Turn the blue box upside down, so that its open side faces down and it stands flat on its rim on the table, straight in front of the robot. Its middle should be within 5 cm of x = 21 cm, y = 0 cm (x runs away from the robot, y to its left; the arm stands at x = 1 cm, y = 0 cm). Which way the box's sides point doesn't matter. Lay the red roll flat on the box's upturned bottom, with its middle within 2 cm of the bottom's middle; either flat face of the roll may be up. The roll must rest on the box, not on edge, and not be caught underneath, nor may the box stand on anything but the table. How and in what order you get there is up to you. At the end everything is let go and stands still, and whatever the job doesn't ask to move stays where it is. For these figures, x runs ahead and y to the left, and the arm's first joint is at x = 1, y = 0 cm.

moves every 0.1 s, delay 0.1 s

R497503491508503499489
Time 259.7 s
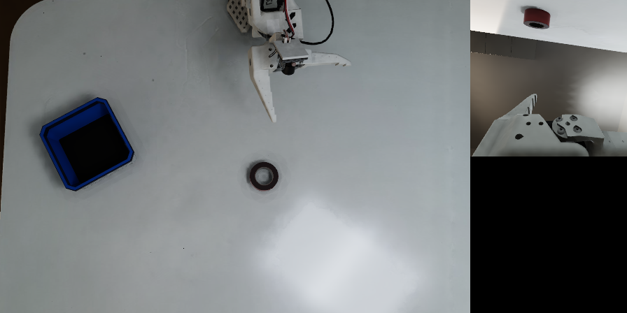C581 R517641286509520402402487488114

R496506483516504498489
R492513481521507497481
R490516483521508496487
R490518488520508496481
R489520491519507497487
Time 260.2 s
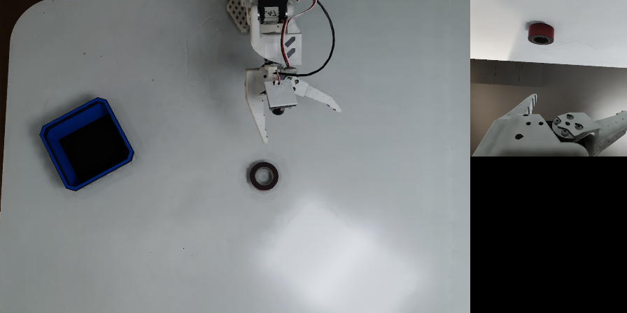C581 R513646278501547412400496496089

R489522493520507497481
R491522495519507496487
R494514498511504497492
R496513499511503498494
R496514499512504497500
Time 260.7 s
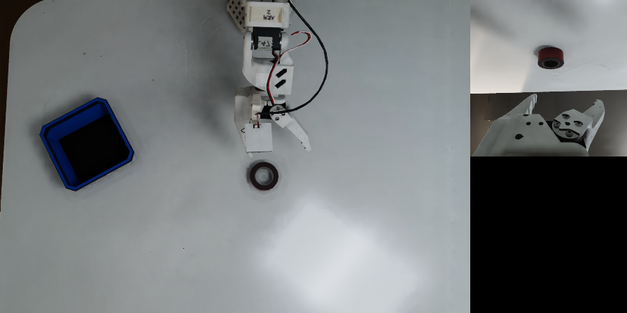C581 R509654275496568426400501507068

R496513499511504498500
R497510499509502499500
R498509499508502499500
R499509500509502498500
R499509500509502498500
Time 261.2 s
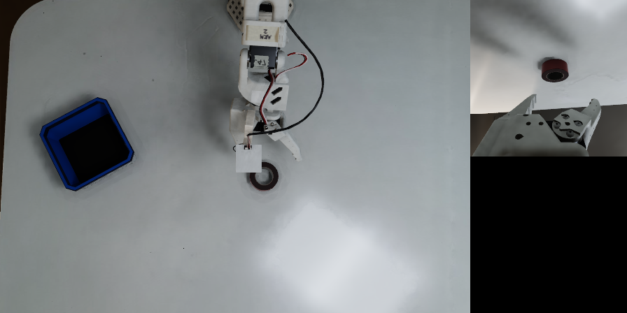C581 R507658274495578437401503512066

R499509499509502498500
R499509499509502498500
R499506500505501499500
R500503501
R500502501
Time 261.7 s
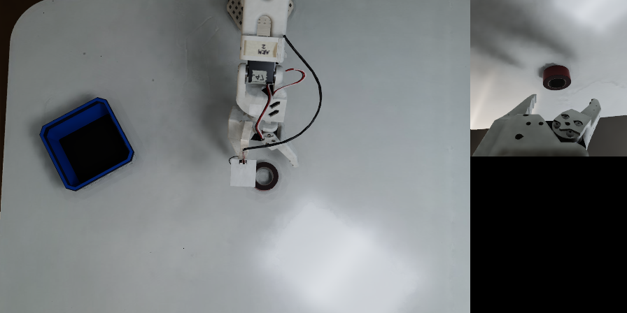C581 R507661273495583444401504515066

R500503501
R500502501
R500502501
hold
hold
hold
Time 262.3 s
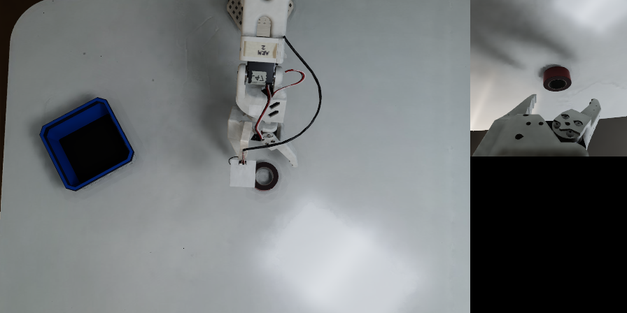C581 R507661273495584445401504516066

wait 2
R500509496
R500519493
R499519492
R500515493
R500509494
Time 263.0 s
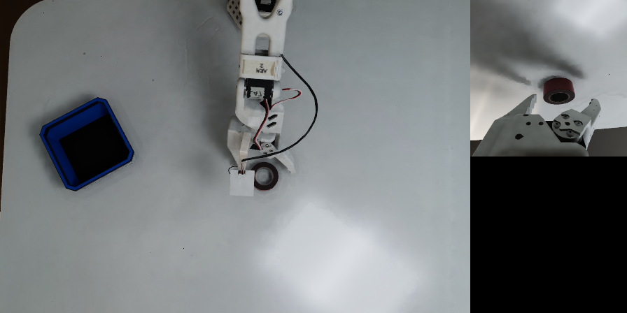C581 R506669271495585447401504516066

R500506496
R500502497499500500460
R500500498499500500460
R500499498498500500460
R500500499499500500460
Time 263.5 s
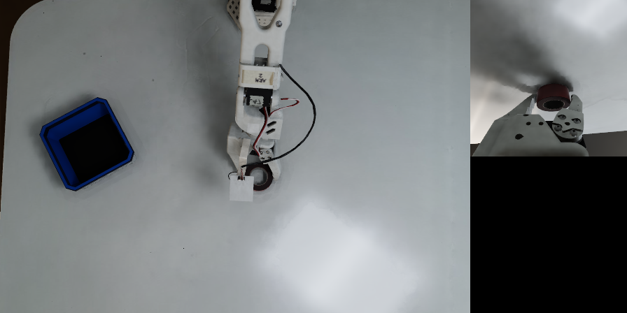C581 R506670270495585447401504516043

R500499498499500500460
R500499499499500500460
R492494502499504500490
R483488504499508500490
R483488504499507500490
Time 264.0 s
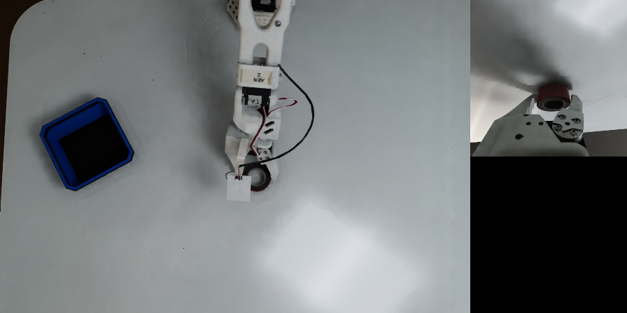C581 R503668270492584446402504520043

R489493504500505500490
R493495504500503500490
R493496504501503500490
R493497504501503500490
R493496503500503500490
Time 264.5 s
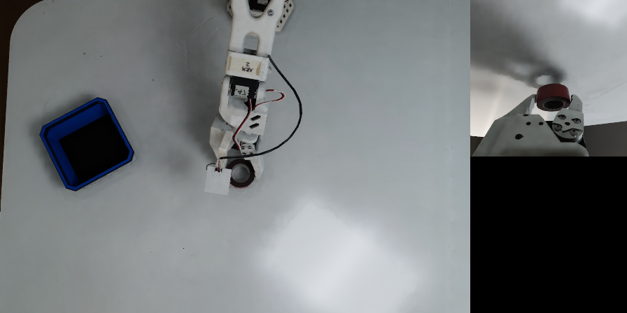C581 R499666271489584447404504527043

R495496502
R498498502
R499498501
R499498501
hold
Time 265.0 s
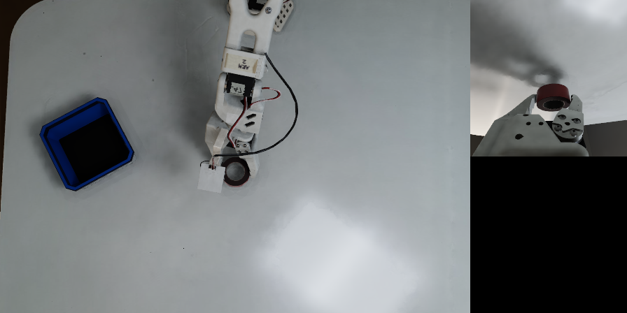C581 R498665272488584447404504529043

hold
hold
hold
hold
R489500504500505500490
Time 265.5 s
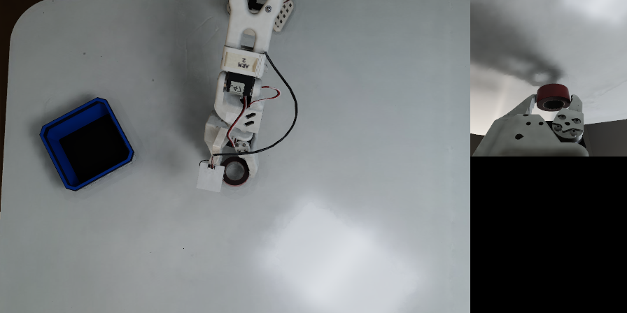C581 R497665272487584447404504529043

R481500506500509500490
R481501507500510499490
R487501505500506500490
R491504503500504500490
R494507502500503500490
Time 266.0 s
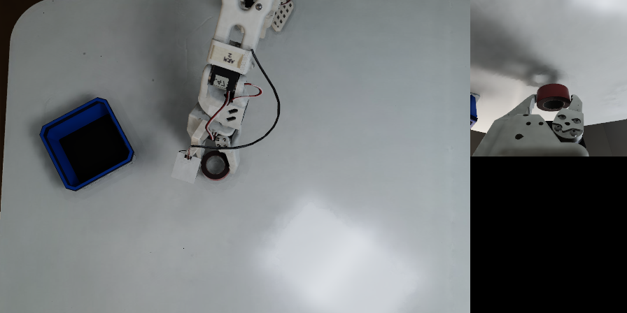C581 R489665275481584449409504541043

R495508502500503500490
R495509502
R496508502501502500490
R497508502
R498509502
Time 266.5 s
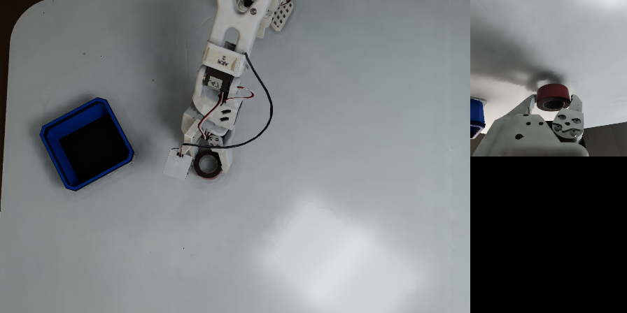C581 R487668275479584449410504544043

R499508501
R500505501501501499519
R500503501500501499519
R500502500500500500517
R501502500500500500505
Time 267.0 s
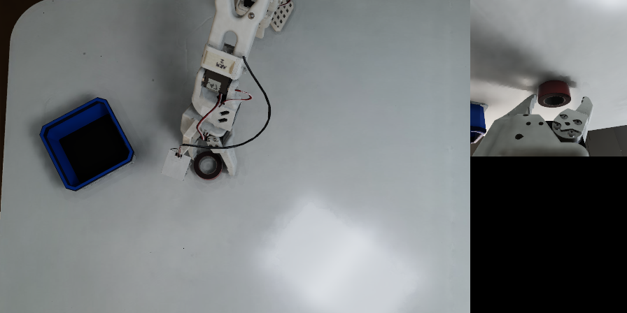C581 R487669275479584450411504545060

R501502500
R500502501
R500502501
hold
hold
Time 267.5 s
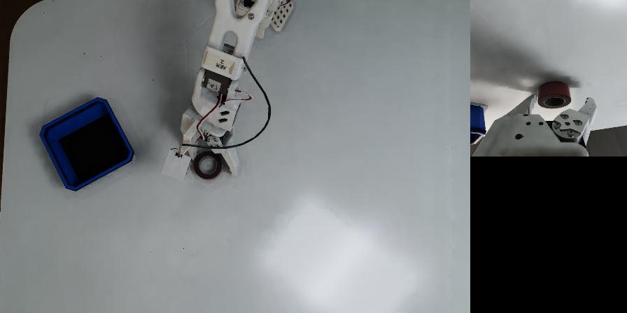C581 R487670275479584450411504545061

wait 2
R501491506
R502481512500501500500
R504471515
R506468516
R504469512
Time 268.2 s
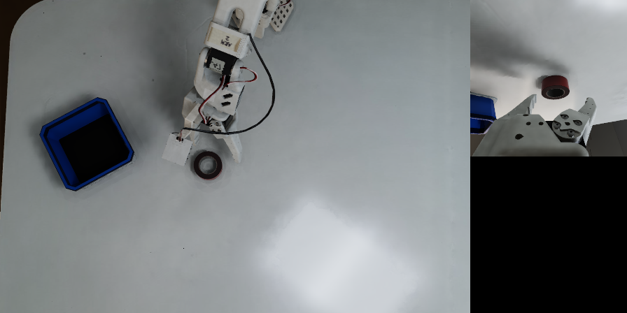C581 R489660282479584451411504546061

R503471508
R501482503
R499490498497500501500
R500496500
R500496499
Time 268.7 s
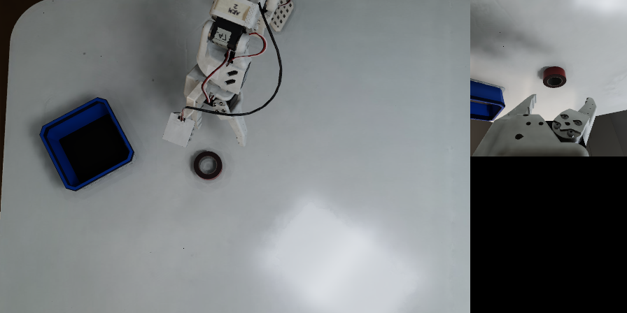C581 R490655284479585452411504546061

R500496499
R499496499
R500497499
R500498500
hold
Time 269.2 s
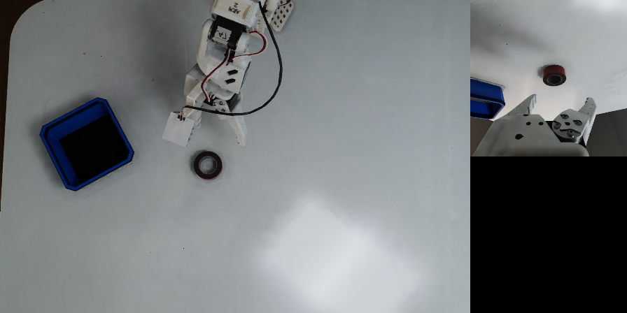C581 R490654284478584451411504546061

hold
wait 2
R488497501505496504492
R476493503510492508492
R468496503513491508486
R466500504513491507490
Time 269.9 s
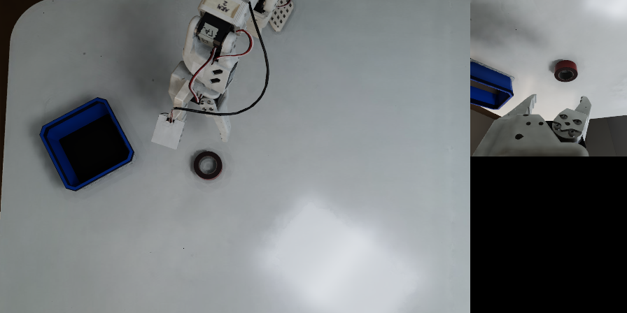C581 R481651285474587458407490537051

R479502503508496503494
R479504503508495502490
R472506502511490504491
R478506503508495502494
R483505502507495501495
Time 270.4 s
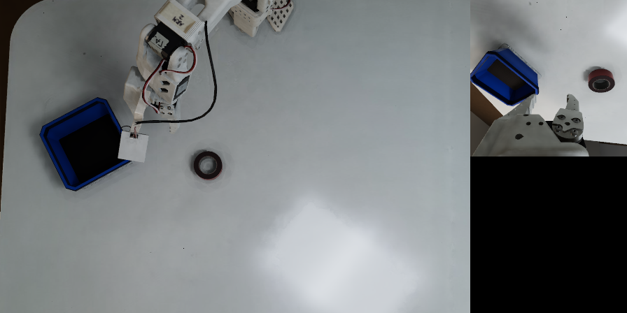C581 R468652286472590468405478523037

R482505502508492501500
R482505502507493501500
R487505502505495500500
R490504502504496500500
R492504501504495500500
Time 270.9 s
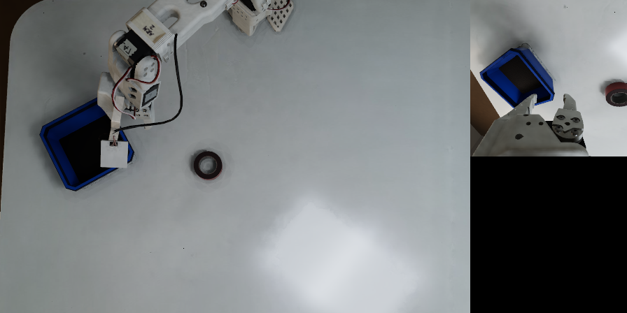C581 R461653287473593474404474509034

R492503501504495500500
R493504501504495499500
R492503501504496500500
R493504501504495500500
R494503501503497500500
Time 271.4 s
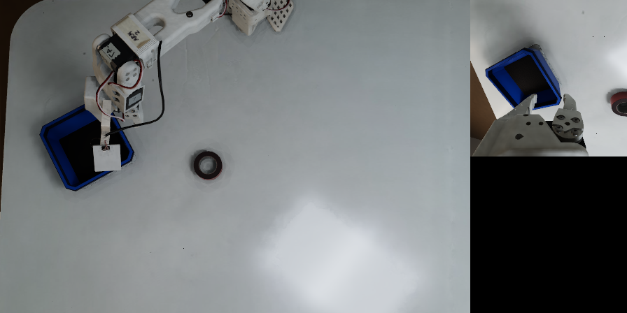C581 R457653287474594477404473499034

R498503501
R499503501
R500503501
R500503500
R500502500
R500503500
R500503500
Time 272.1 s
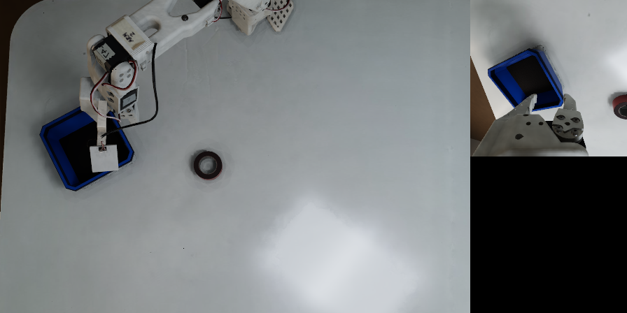C581 R456653287474594478404473498034

hold
hold
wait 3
R498510498
R496520496
R497524497
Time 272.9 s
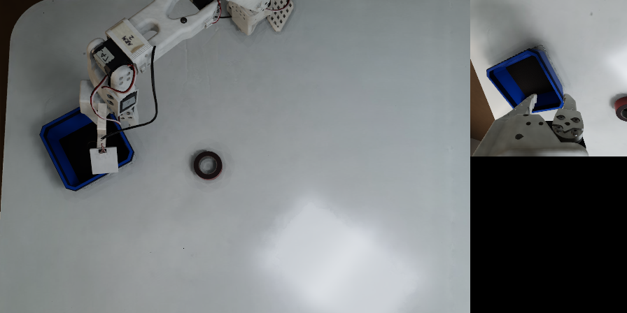C581 R455657286474594478404473498034

R498521497
R498516498
R499512498
R500508499
R500505499
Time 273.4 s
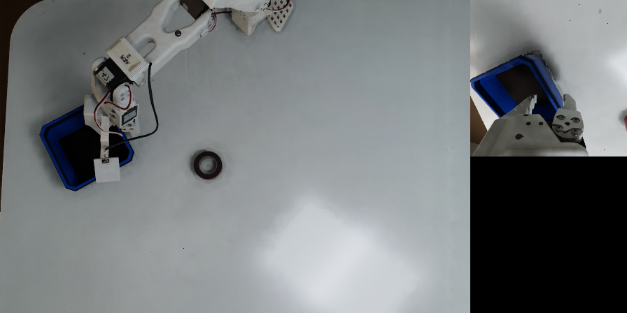C581 R454665285475594478404474498034

R500503499500500500466
R500501499500500500466
R500500499499500501479
R499499499499500501495
R500499498
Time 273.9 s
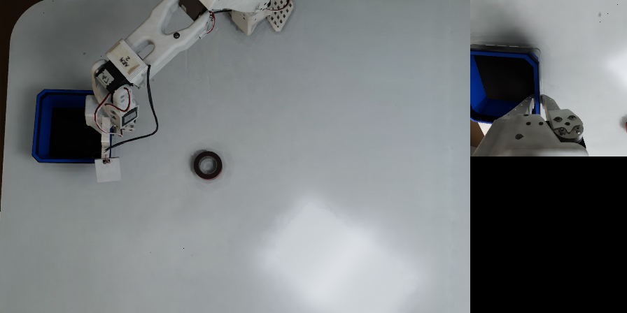C581 R454666286476595480403475498004

R500499498
hold
R499492499
R500486499
R506483494494506502497
R511481488487511504497
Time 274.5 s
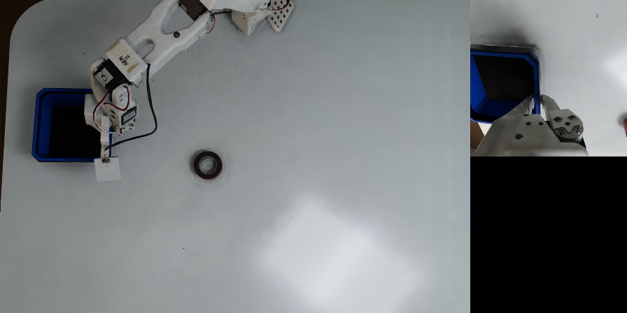C581 R455664286475595479403475503004

R516481486485511504497
R518482487485511503497
R510487492490505502497
R503493496497500502497
R500496498
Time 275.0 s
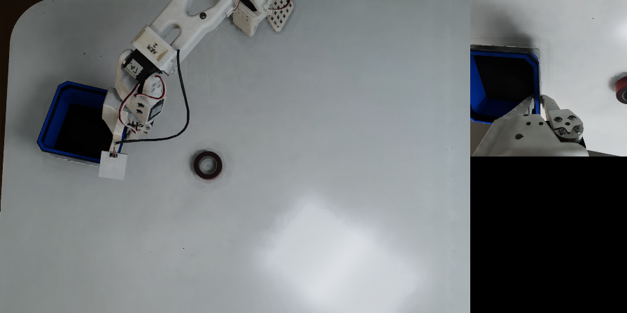C581 R461659282469589467406474521004

R500496499
R500497498
R500496498
R500497499
R500497499
R500498499
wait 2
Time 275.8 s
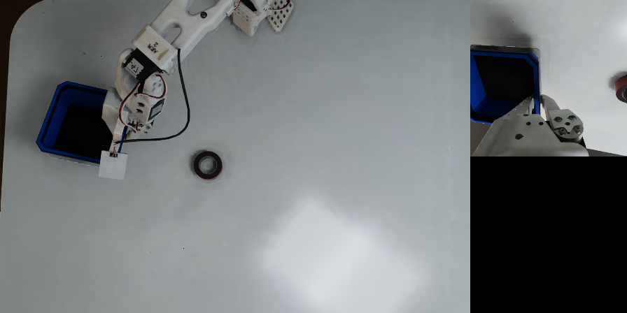C581 R461658282468589467406474521004

hold
R507494496493505500497
R514489491486509500497
R517488491485509499497
R517488492485509497497
R517488493485509496497
R517488493484508496497
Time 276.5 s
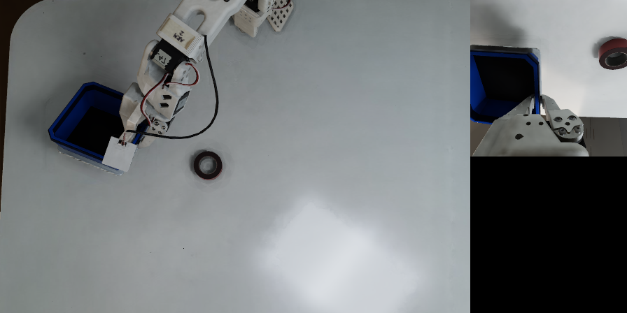C581 R468651277463578450412487545004

R517488493484507496497
R517487494484506495497
R518487495485506493497
R517487495485505493497
R516488495485504493497
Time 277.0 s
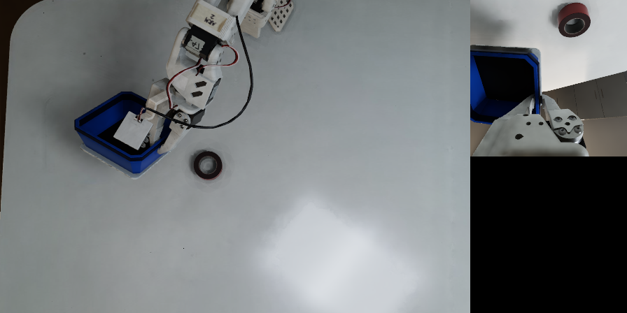C581 R477643273463564432418512557004

R517488496485504491497
R517488497485504490497
R516487497485502491497
R516488497485502490497
R516488497486502489497
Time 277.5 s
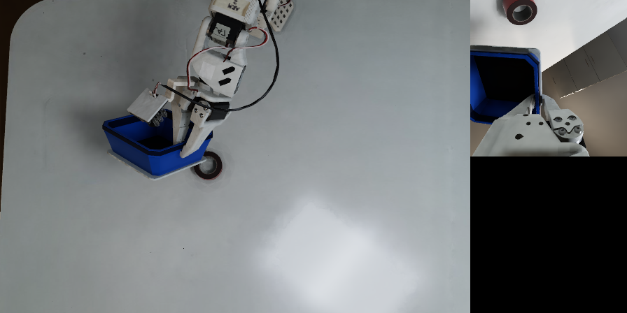C581 R485636271467548418428543554004

R516490498487501489497
R516491499486500488497
R515494499487500488497
R515496499487499488497
R515499500488498487497
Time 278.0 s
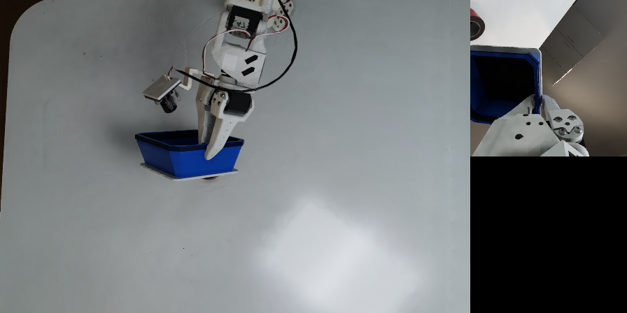C581 R494631270476531408441571539004

R515501500488498486497
R515502500489497486497
R515504501489497486497
R514507501490496486497
R514507501490496486497
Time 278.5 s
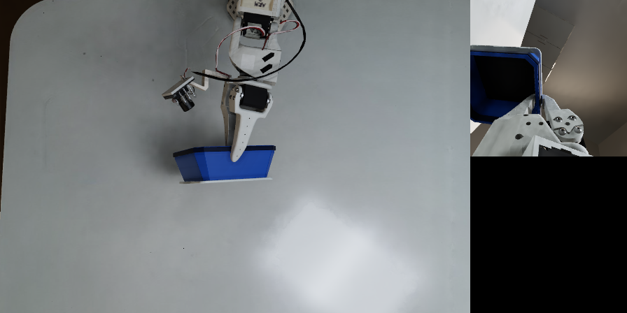C581 R501631270487513402462591517004

R513510502491495485497
R514514502494495485497
R513514502495494487497
R510512501496495489497
R508513501498496491497
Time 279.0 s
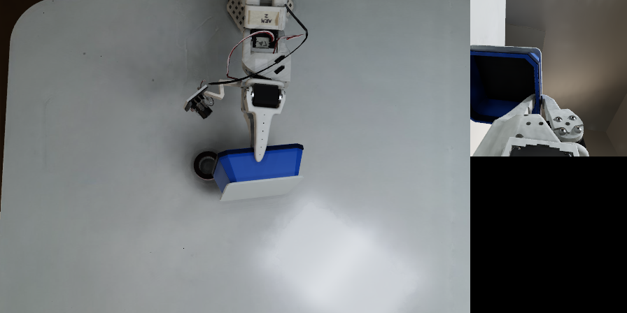C581 R508634271497497400486599498003

R507512502499497492497
R505511502499497493497
R505510501499497494497
R505510501499497494497
R505509501499497494497
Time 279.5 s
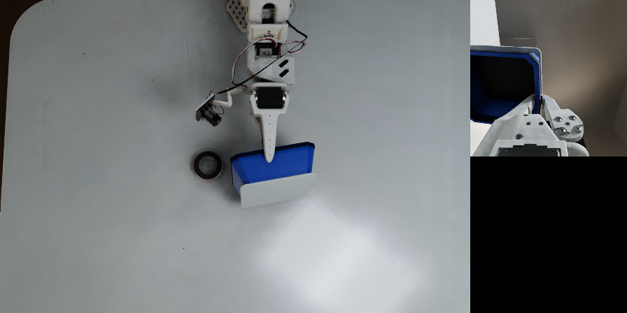C581 R511637271502490401500599490003

R503507501501498497497
R501505501
R500503500
R500503500
R500503500
R500503500
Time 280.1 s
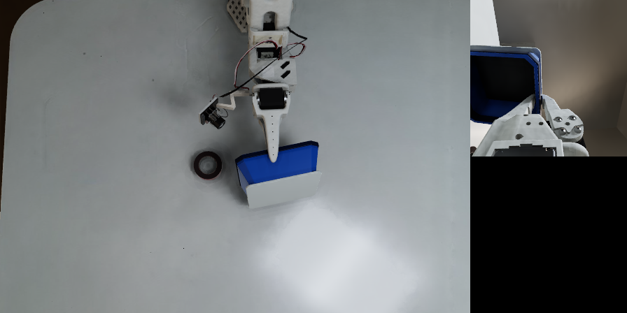C581 R512638272503490401503599490003

hold
hold
hold
hold
R500506499
R500512497
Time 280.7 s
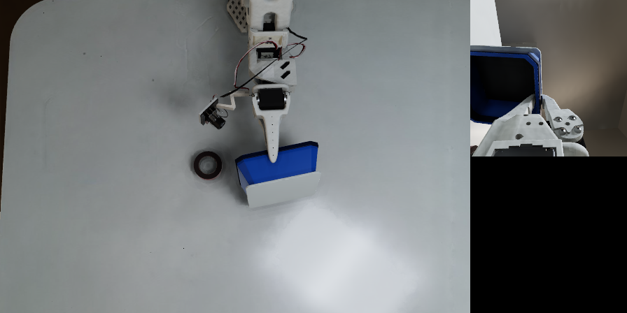C581 R512639272503490401503599490003

R500514497
R500512498501500501497
R499515502505500501514
R499518505508501501505
R498517509510501502506
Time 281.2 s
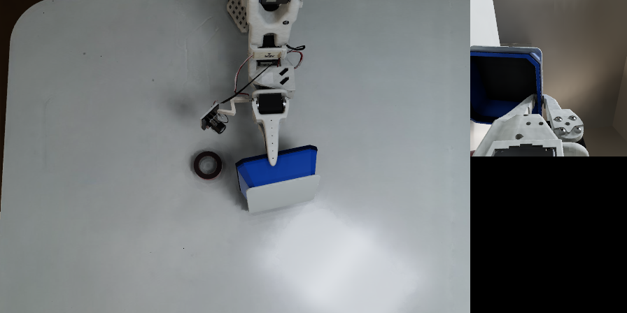C581 R512643271504487401503599487010

R496516513512502503500
R496517516514502502508
R496517517514502502506
R496513514515502504507
R497508507511501503500
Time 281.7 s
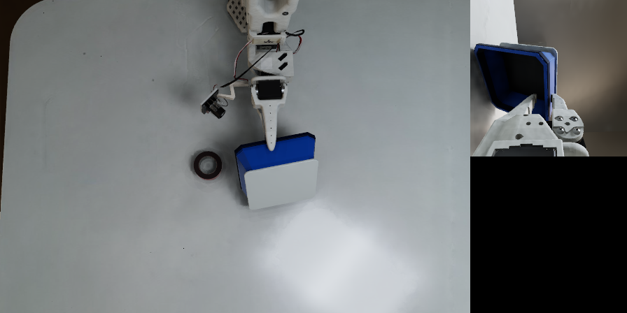C581 R511647277503503400500600503019

R497505504505501501500
R498505502503501501500
R498505502503501501500
R498505502503501501500
R498505502504501501500
R498504501
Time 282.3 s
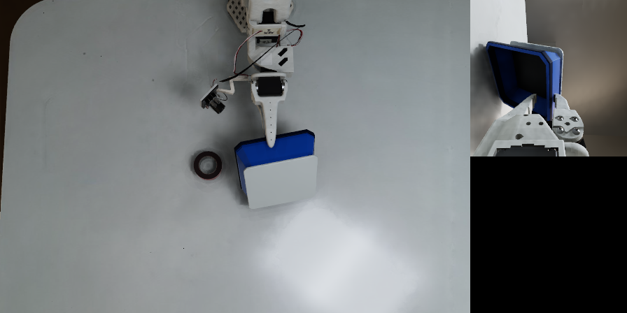C581 R511648278503506400500600506021

R498503501
R499502501
hold
hold
hold
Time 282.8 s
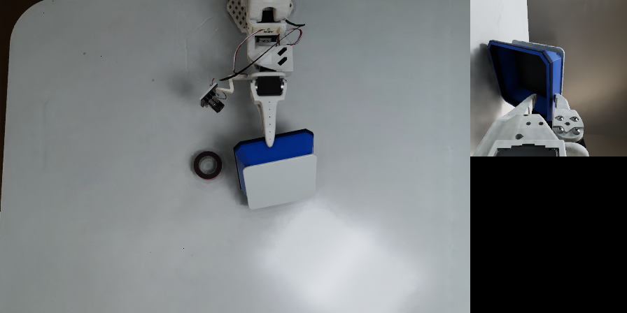C581 R511648278502507400499600507022

R499501500505501501512
R498502500510501502512
R498498500508501502521
R498494498506501502516
R498499500508500503530
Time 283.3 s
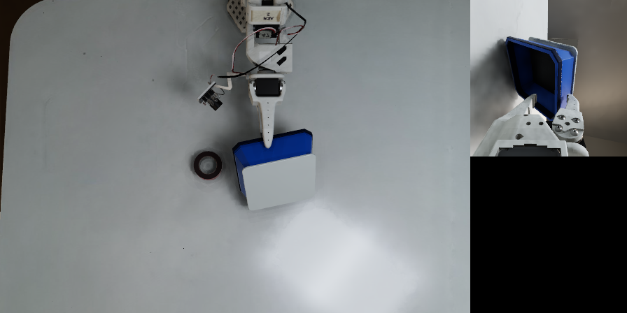C581 R510652279500529404496596529045

R499503502509500503522
R499505504510499503530
R499504505510499503520
R499505504509499502519
R499506504508499502510
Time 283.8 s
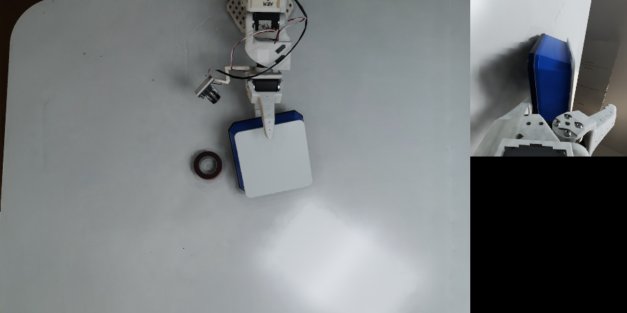C581 R509660284498555416491583555086

R500507504510499502505
R500508504510498502500
R499505503510498503500
R499505505513498503500
R499499505511497503500
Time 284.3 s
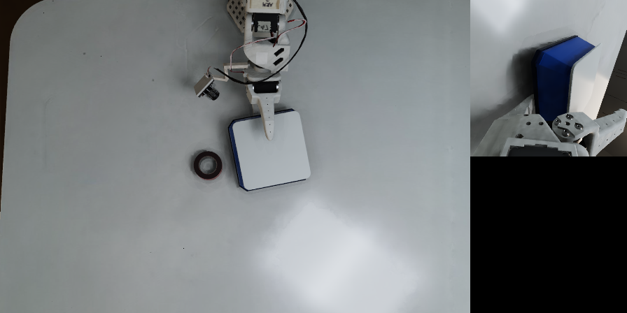C581 R508667289497575434485565575091

R498497506510497503500
R498492504508496504500
R499489503507494504500
R500479500505493504494
R500469495502492504494
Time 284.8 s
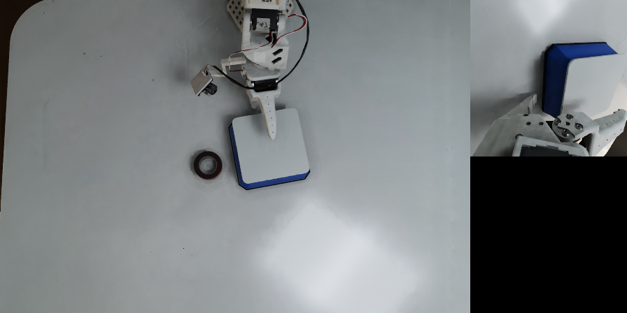C581 R507666295496589455474542587089

R500477492498495503495
R500490494496499501500
R500495496497500500500
R500495496
R501495496497500500500
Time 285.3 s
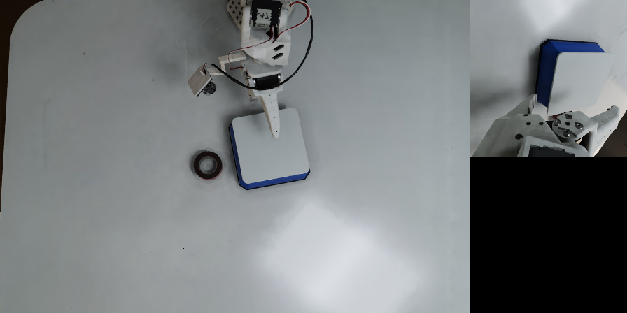C581 R507661294496589456470541586085

R501496496497500500500
R500497497
R500497498
R501498498
hold
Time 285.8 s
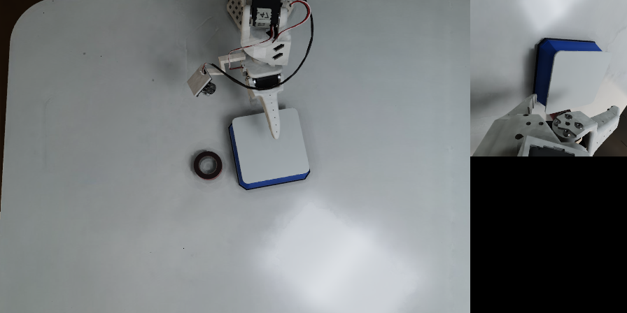C581 R507660293496589454470543585085

hold
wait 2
R496493498504495504495
R492486495507489507495
R482491488511490508490
R474499483513492507493
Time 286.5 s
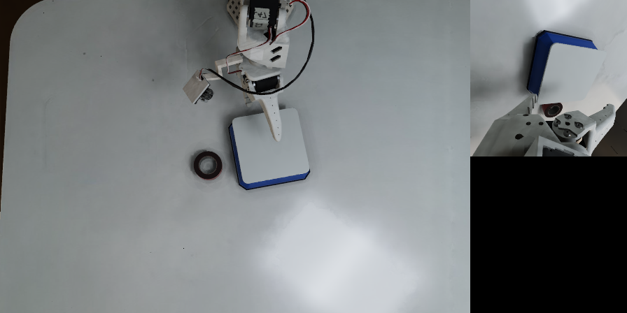C581 R504655290493591459455534583078

R482503490509497503495
R483506490508497502492
R479509487509494503493
R479509487508495502500
R487507493507497500500
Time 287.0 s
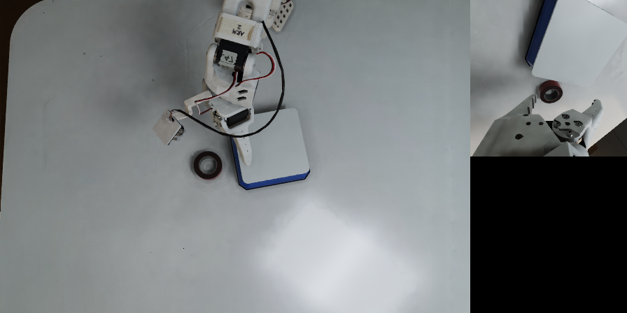C581 R493657282489595471445518581068

R489507495506496500500
R489507495506494501500
R490507496506496500500
R492506496505496500500
R494505497504496500500
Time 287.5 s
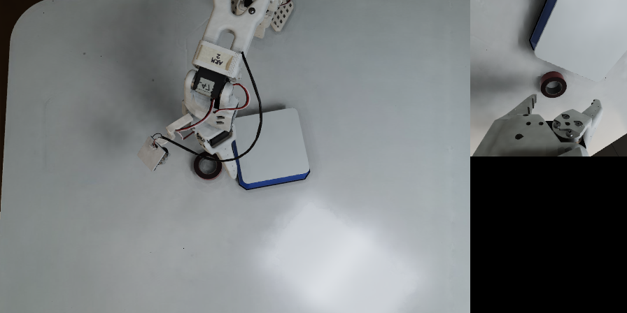C581 R488659279490597478437511577068

R495504499503498500500
R496505499504495500500
R495506499506492500500
R495507499507491499500
R497505500505495499500
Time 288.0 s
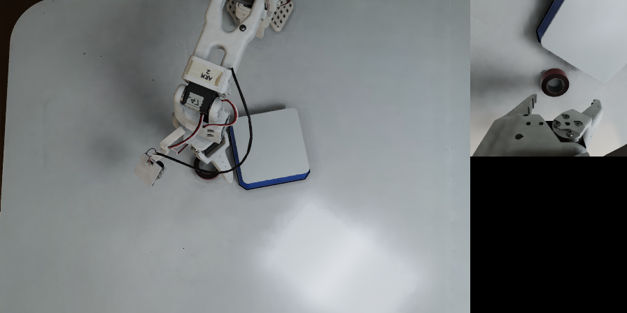C581 R486661277492598484428505570068

R498503501
R499502501
R499502502
R500501502
R500501502
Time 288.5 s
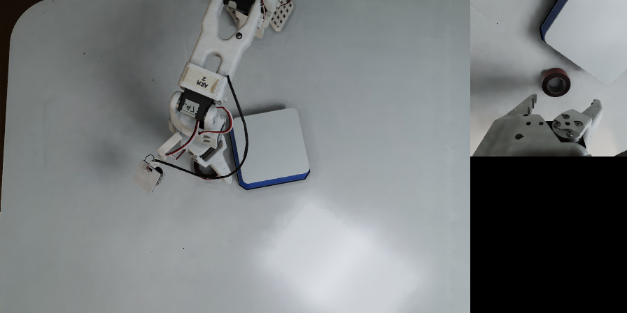C581 R486662277492599485428505569068

hold
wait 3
R499509499
R499518499
R499520499
R500518500
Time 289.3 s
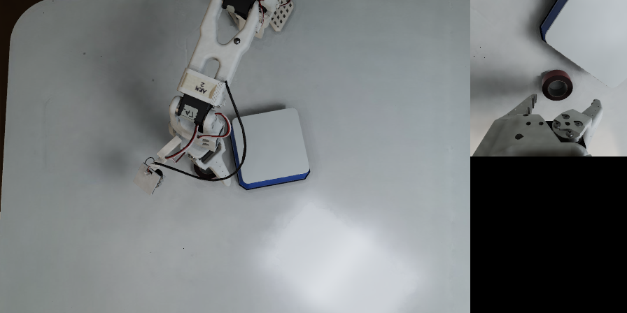C581 R485667276492599486428505569068

R500512500
R501509500
R501505500500500500460
R500503501500500500460
R500501500500500500460
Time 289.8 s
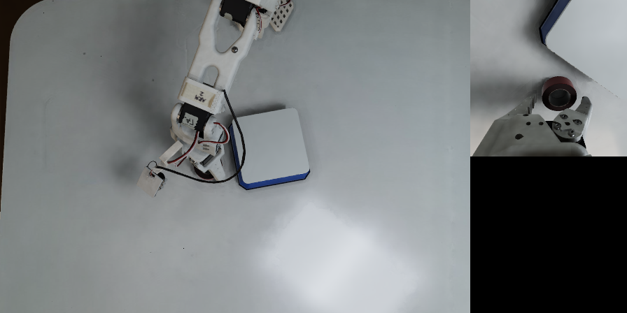C581 R485670276492599486428504569043

R501501500500500500460
R501502501500500500460
R500502501500500500460
R503490501500499500490
R505479501500498500490
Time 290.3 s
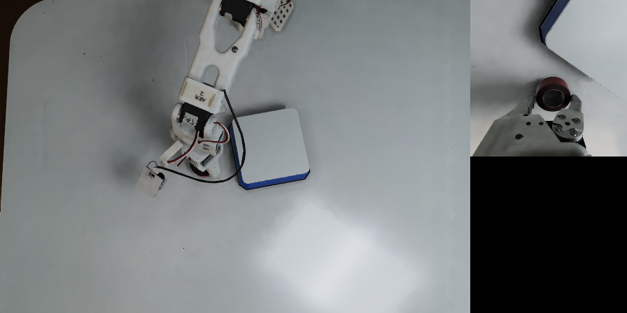C581 R485670276493599486428504569043

R506472501499497500490
R506470498497497501490
R504480496497498501490
R502491496497498501490
R502495498
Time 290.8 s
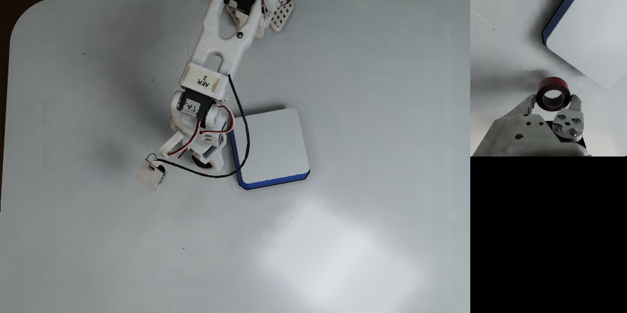C581 R487661278493599487427504568043

R502496498
R502496498
R502496498
R501497499
hold
hold
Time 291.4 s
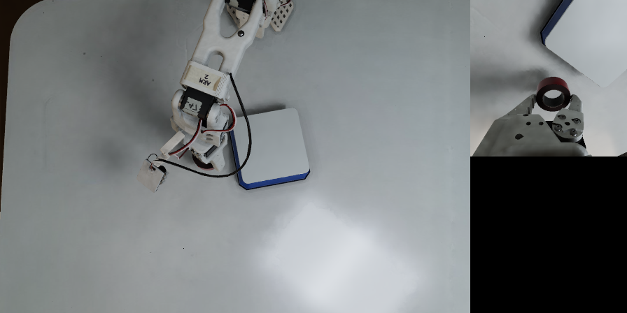C581 R487661278493599486426504568043

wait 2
R517488503500493500490
R534477506500486500490
R537485506499484500490
R531499507501486500490
R525504506501489500490
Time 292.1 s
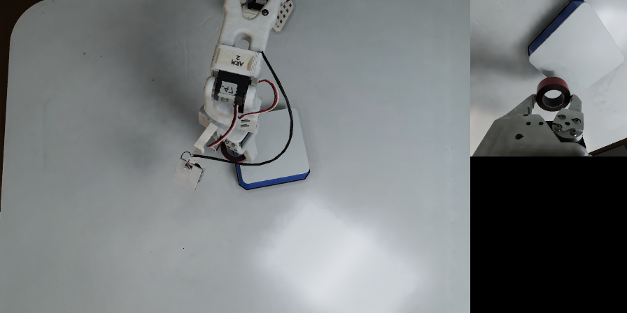C581 R501654280496599485414504551043

R514502503500493500490
R510505503500495500490
R510508502500495500490
R510508502500495500490
R508507502500496500490
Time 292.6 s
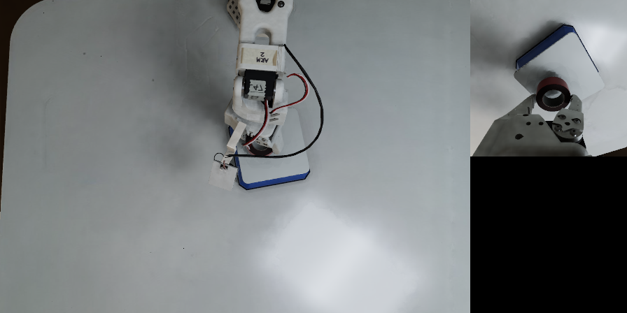C581 R507656281497599484409504541043

R507506502500497500490
R505505502
R503506500500499500490
R502508500
R502509501501499500490
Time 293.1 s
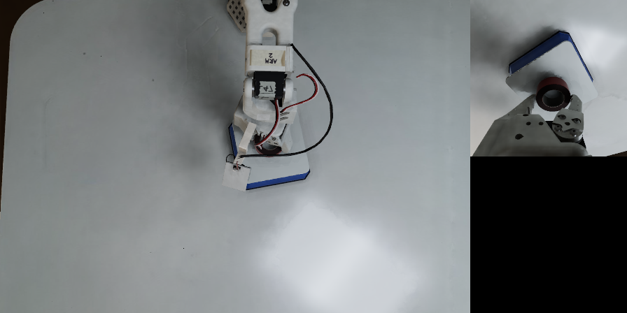C581 R510658281498599483407504537043

R501506502501499500520
R501504501501500500520
R500503501501500500517
R500503500
R500503501
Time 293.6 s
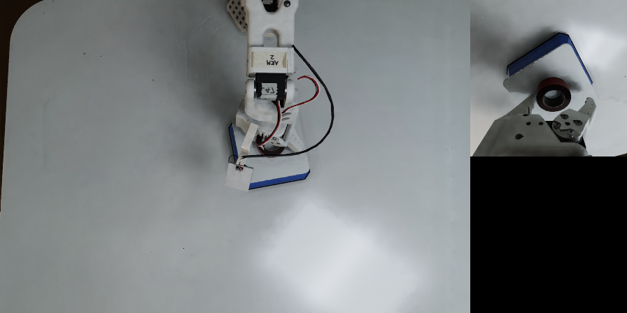C581 R510659281498599484407504536061

R500503500
R500502500
hold
hold
hold
hold
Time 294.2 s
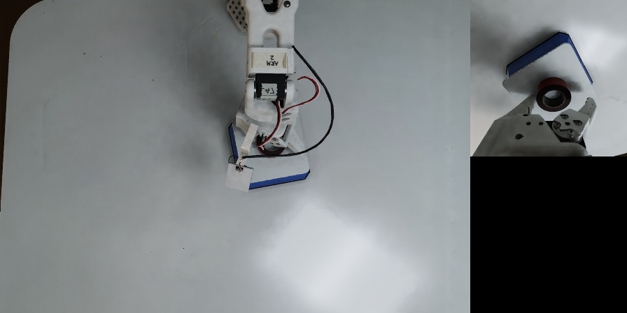C581 R510659281498599484407504536061

hold
hold
R499490503500501500500
R497479505
R497468505495502500500
R498461503489502500500
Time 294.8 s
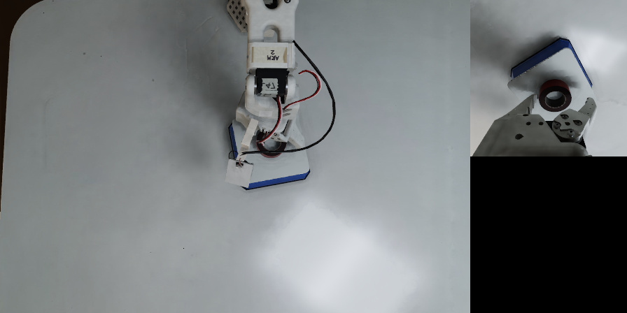C581 R510654284498599484407504536061

R499464520485501500500
R500468536482501500500
R499483526491501500500
R499495507497501500500
R498500502
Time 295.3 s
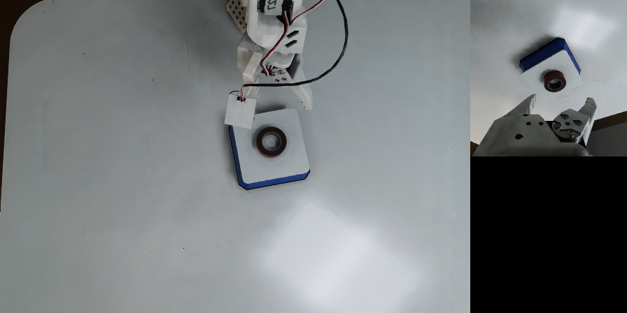C581 R511641292498593464407511534061

R498500501
R498499501
R498499502
R499500501
hold
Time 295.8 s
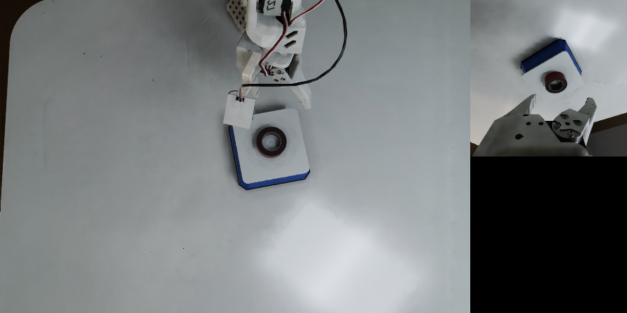C581 R510642293498594465407511535061

hold
hold
hold
hold
hold
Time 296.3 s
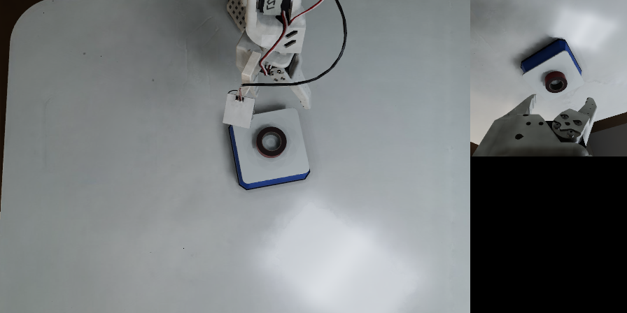C581 R510641293498594465407511535061

hold
hold
hold
hold
hold
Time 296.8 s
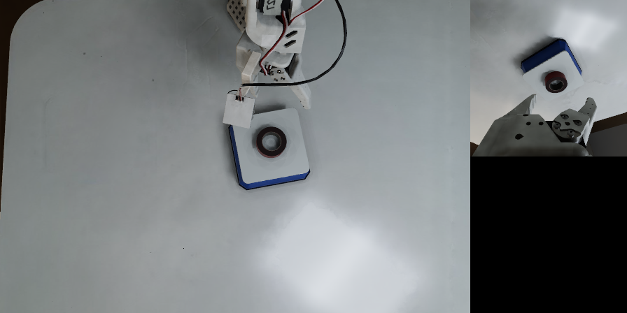C581 R510641293498594465407511535061

hold
hold
hold
hold
hold
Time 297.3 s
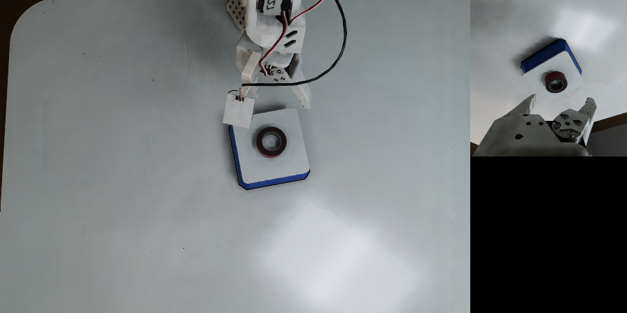C581 R510641293498594465407511535061

done
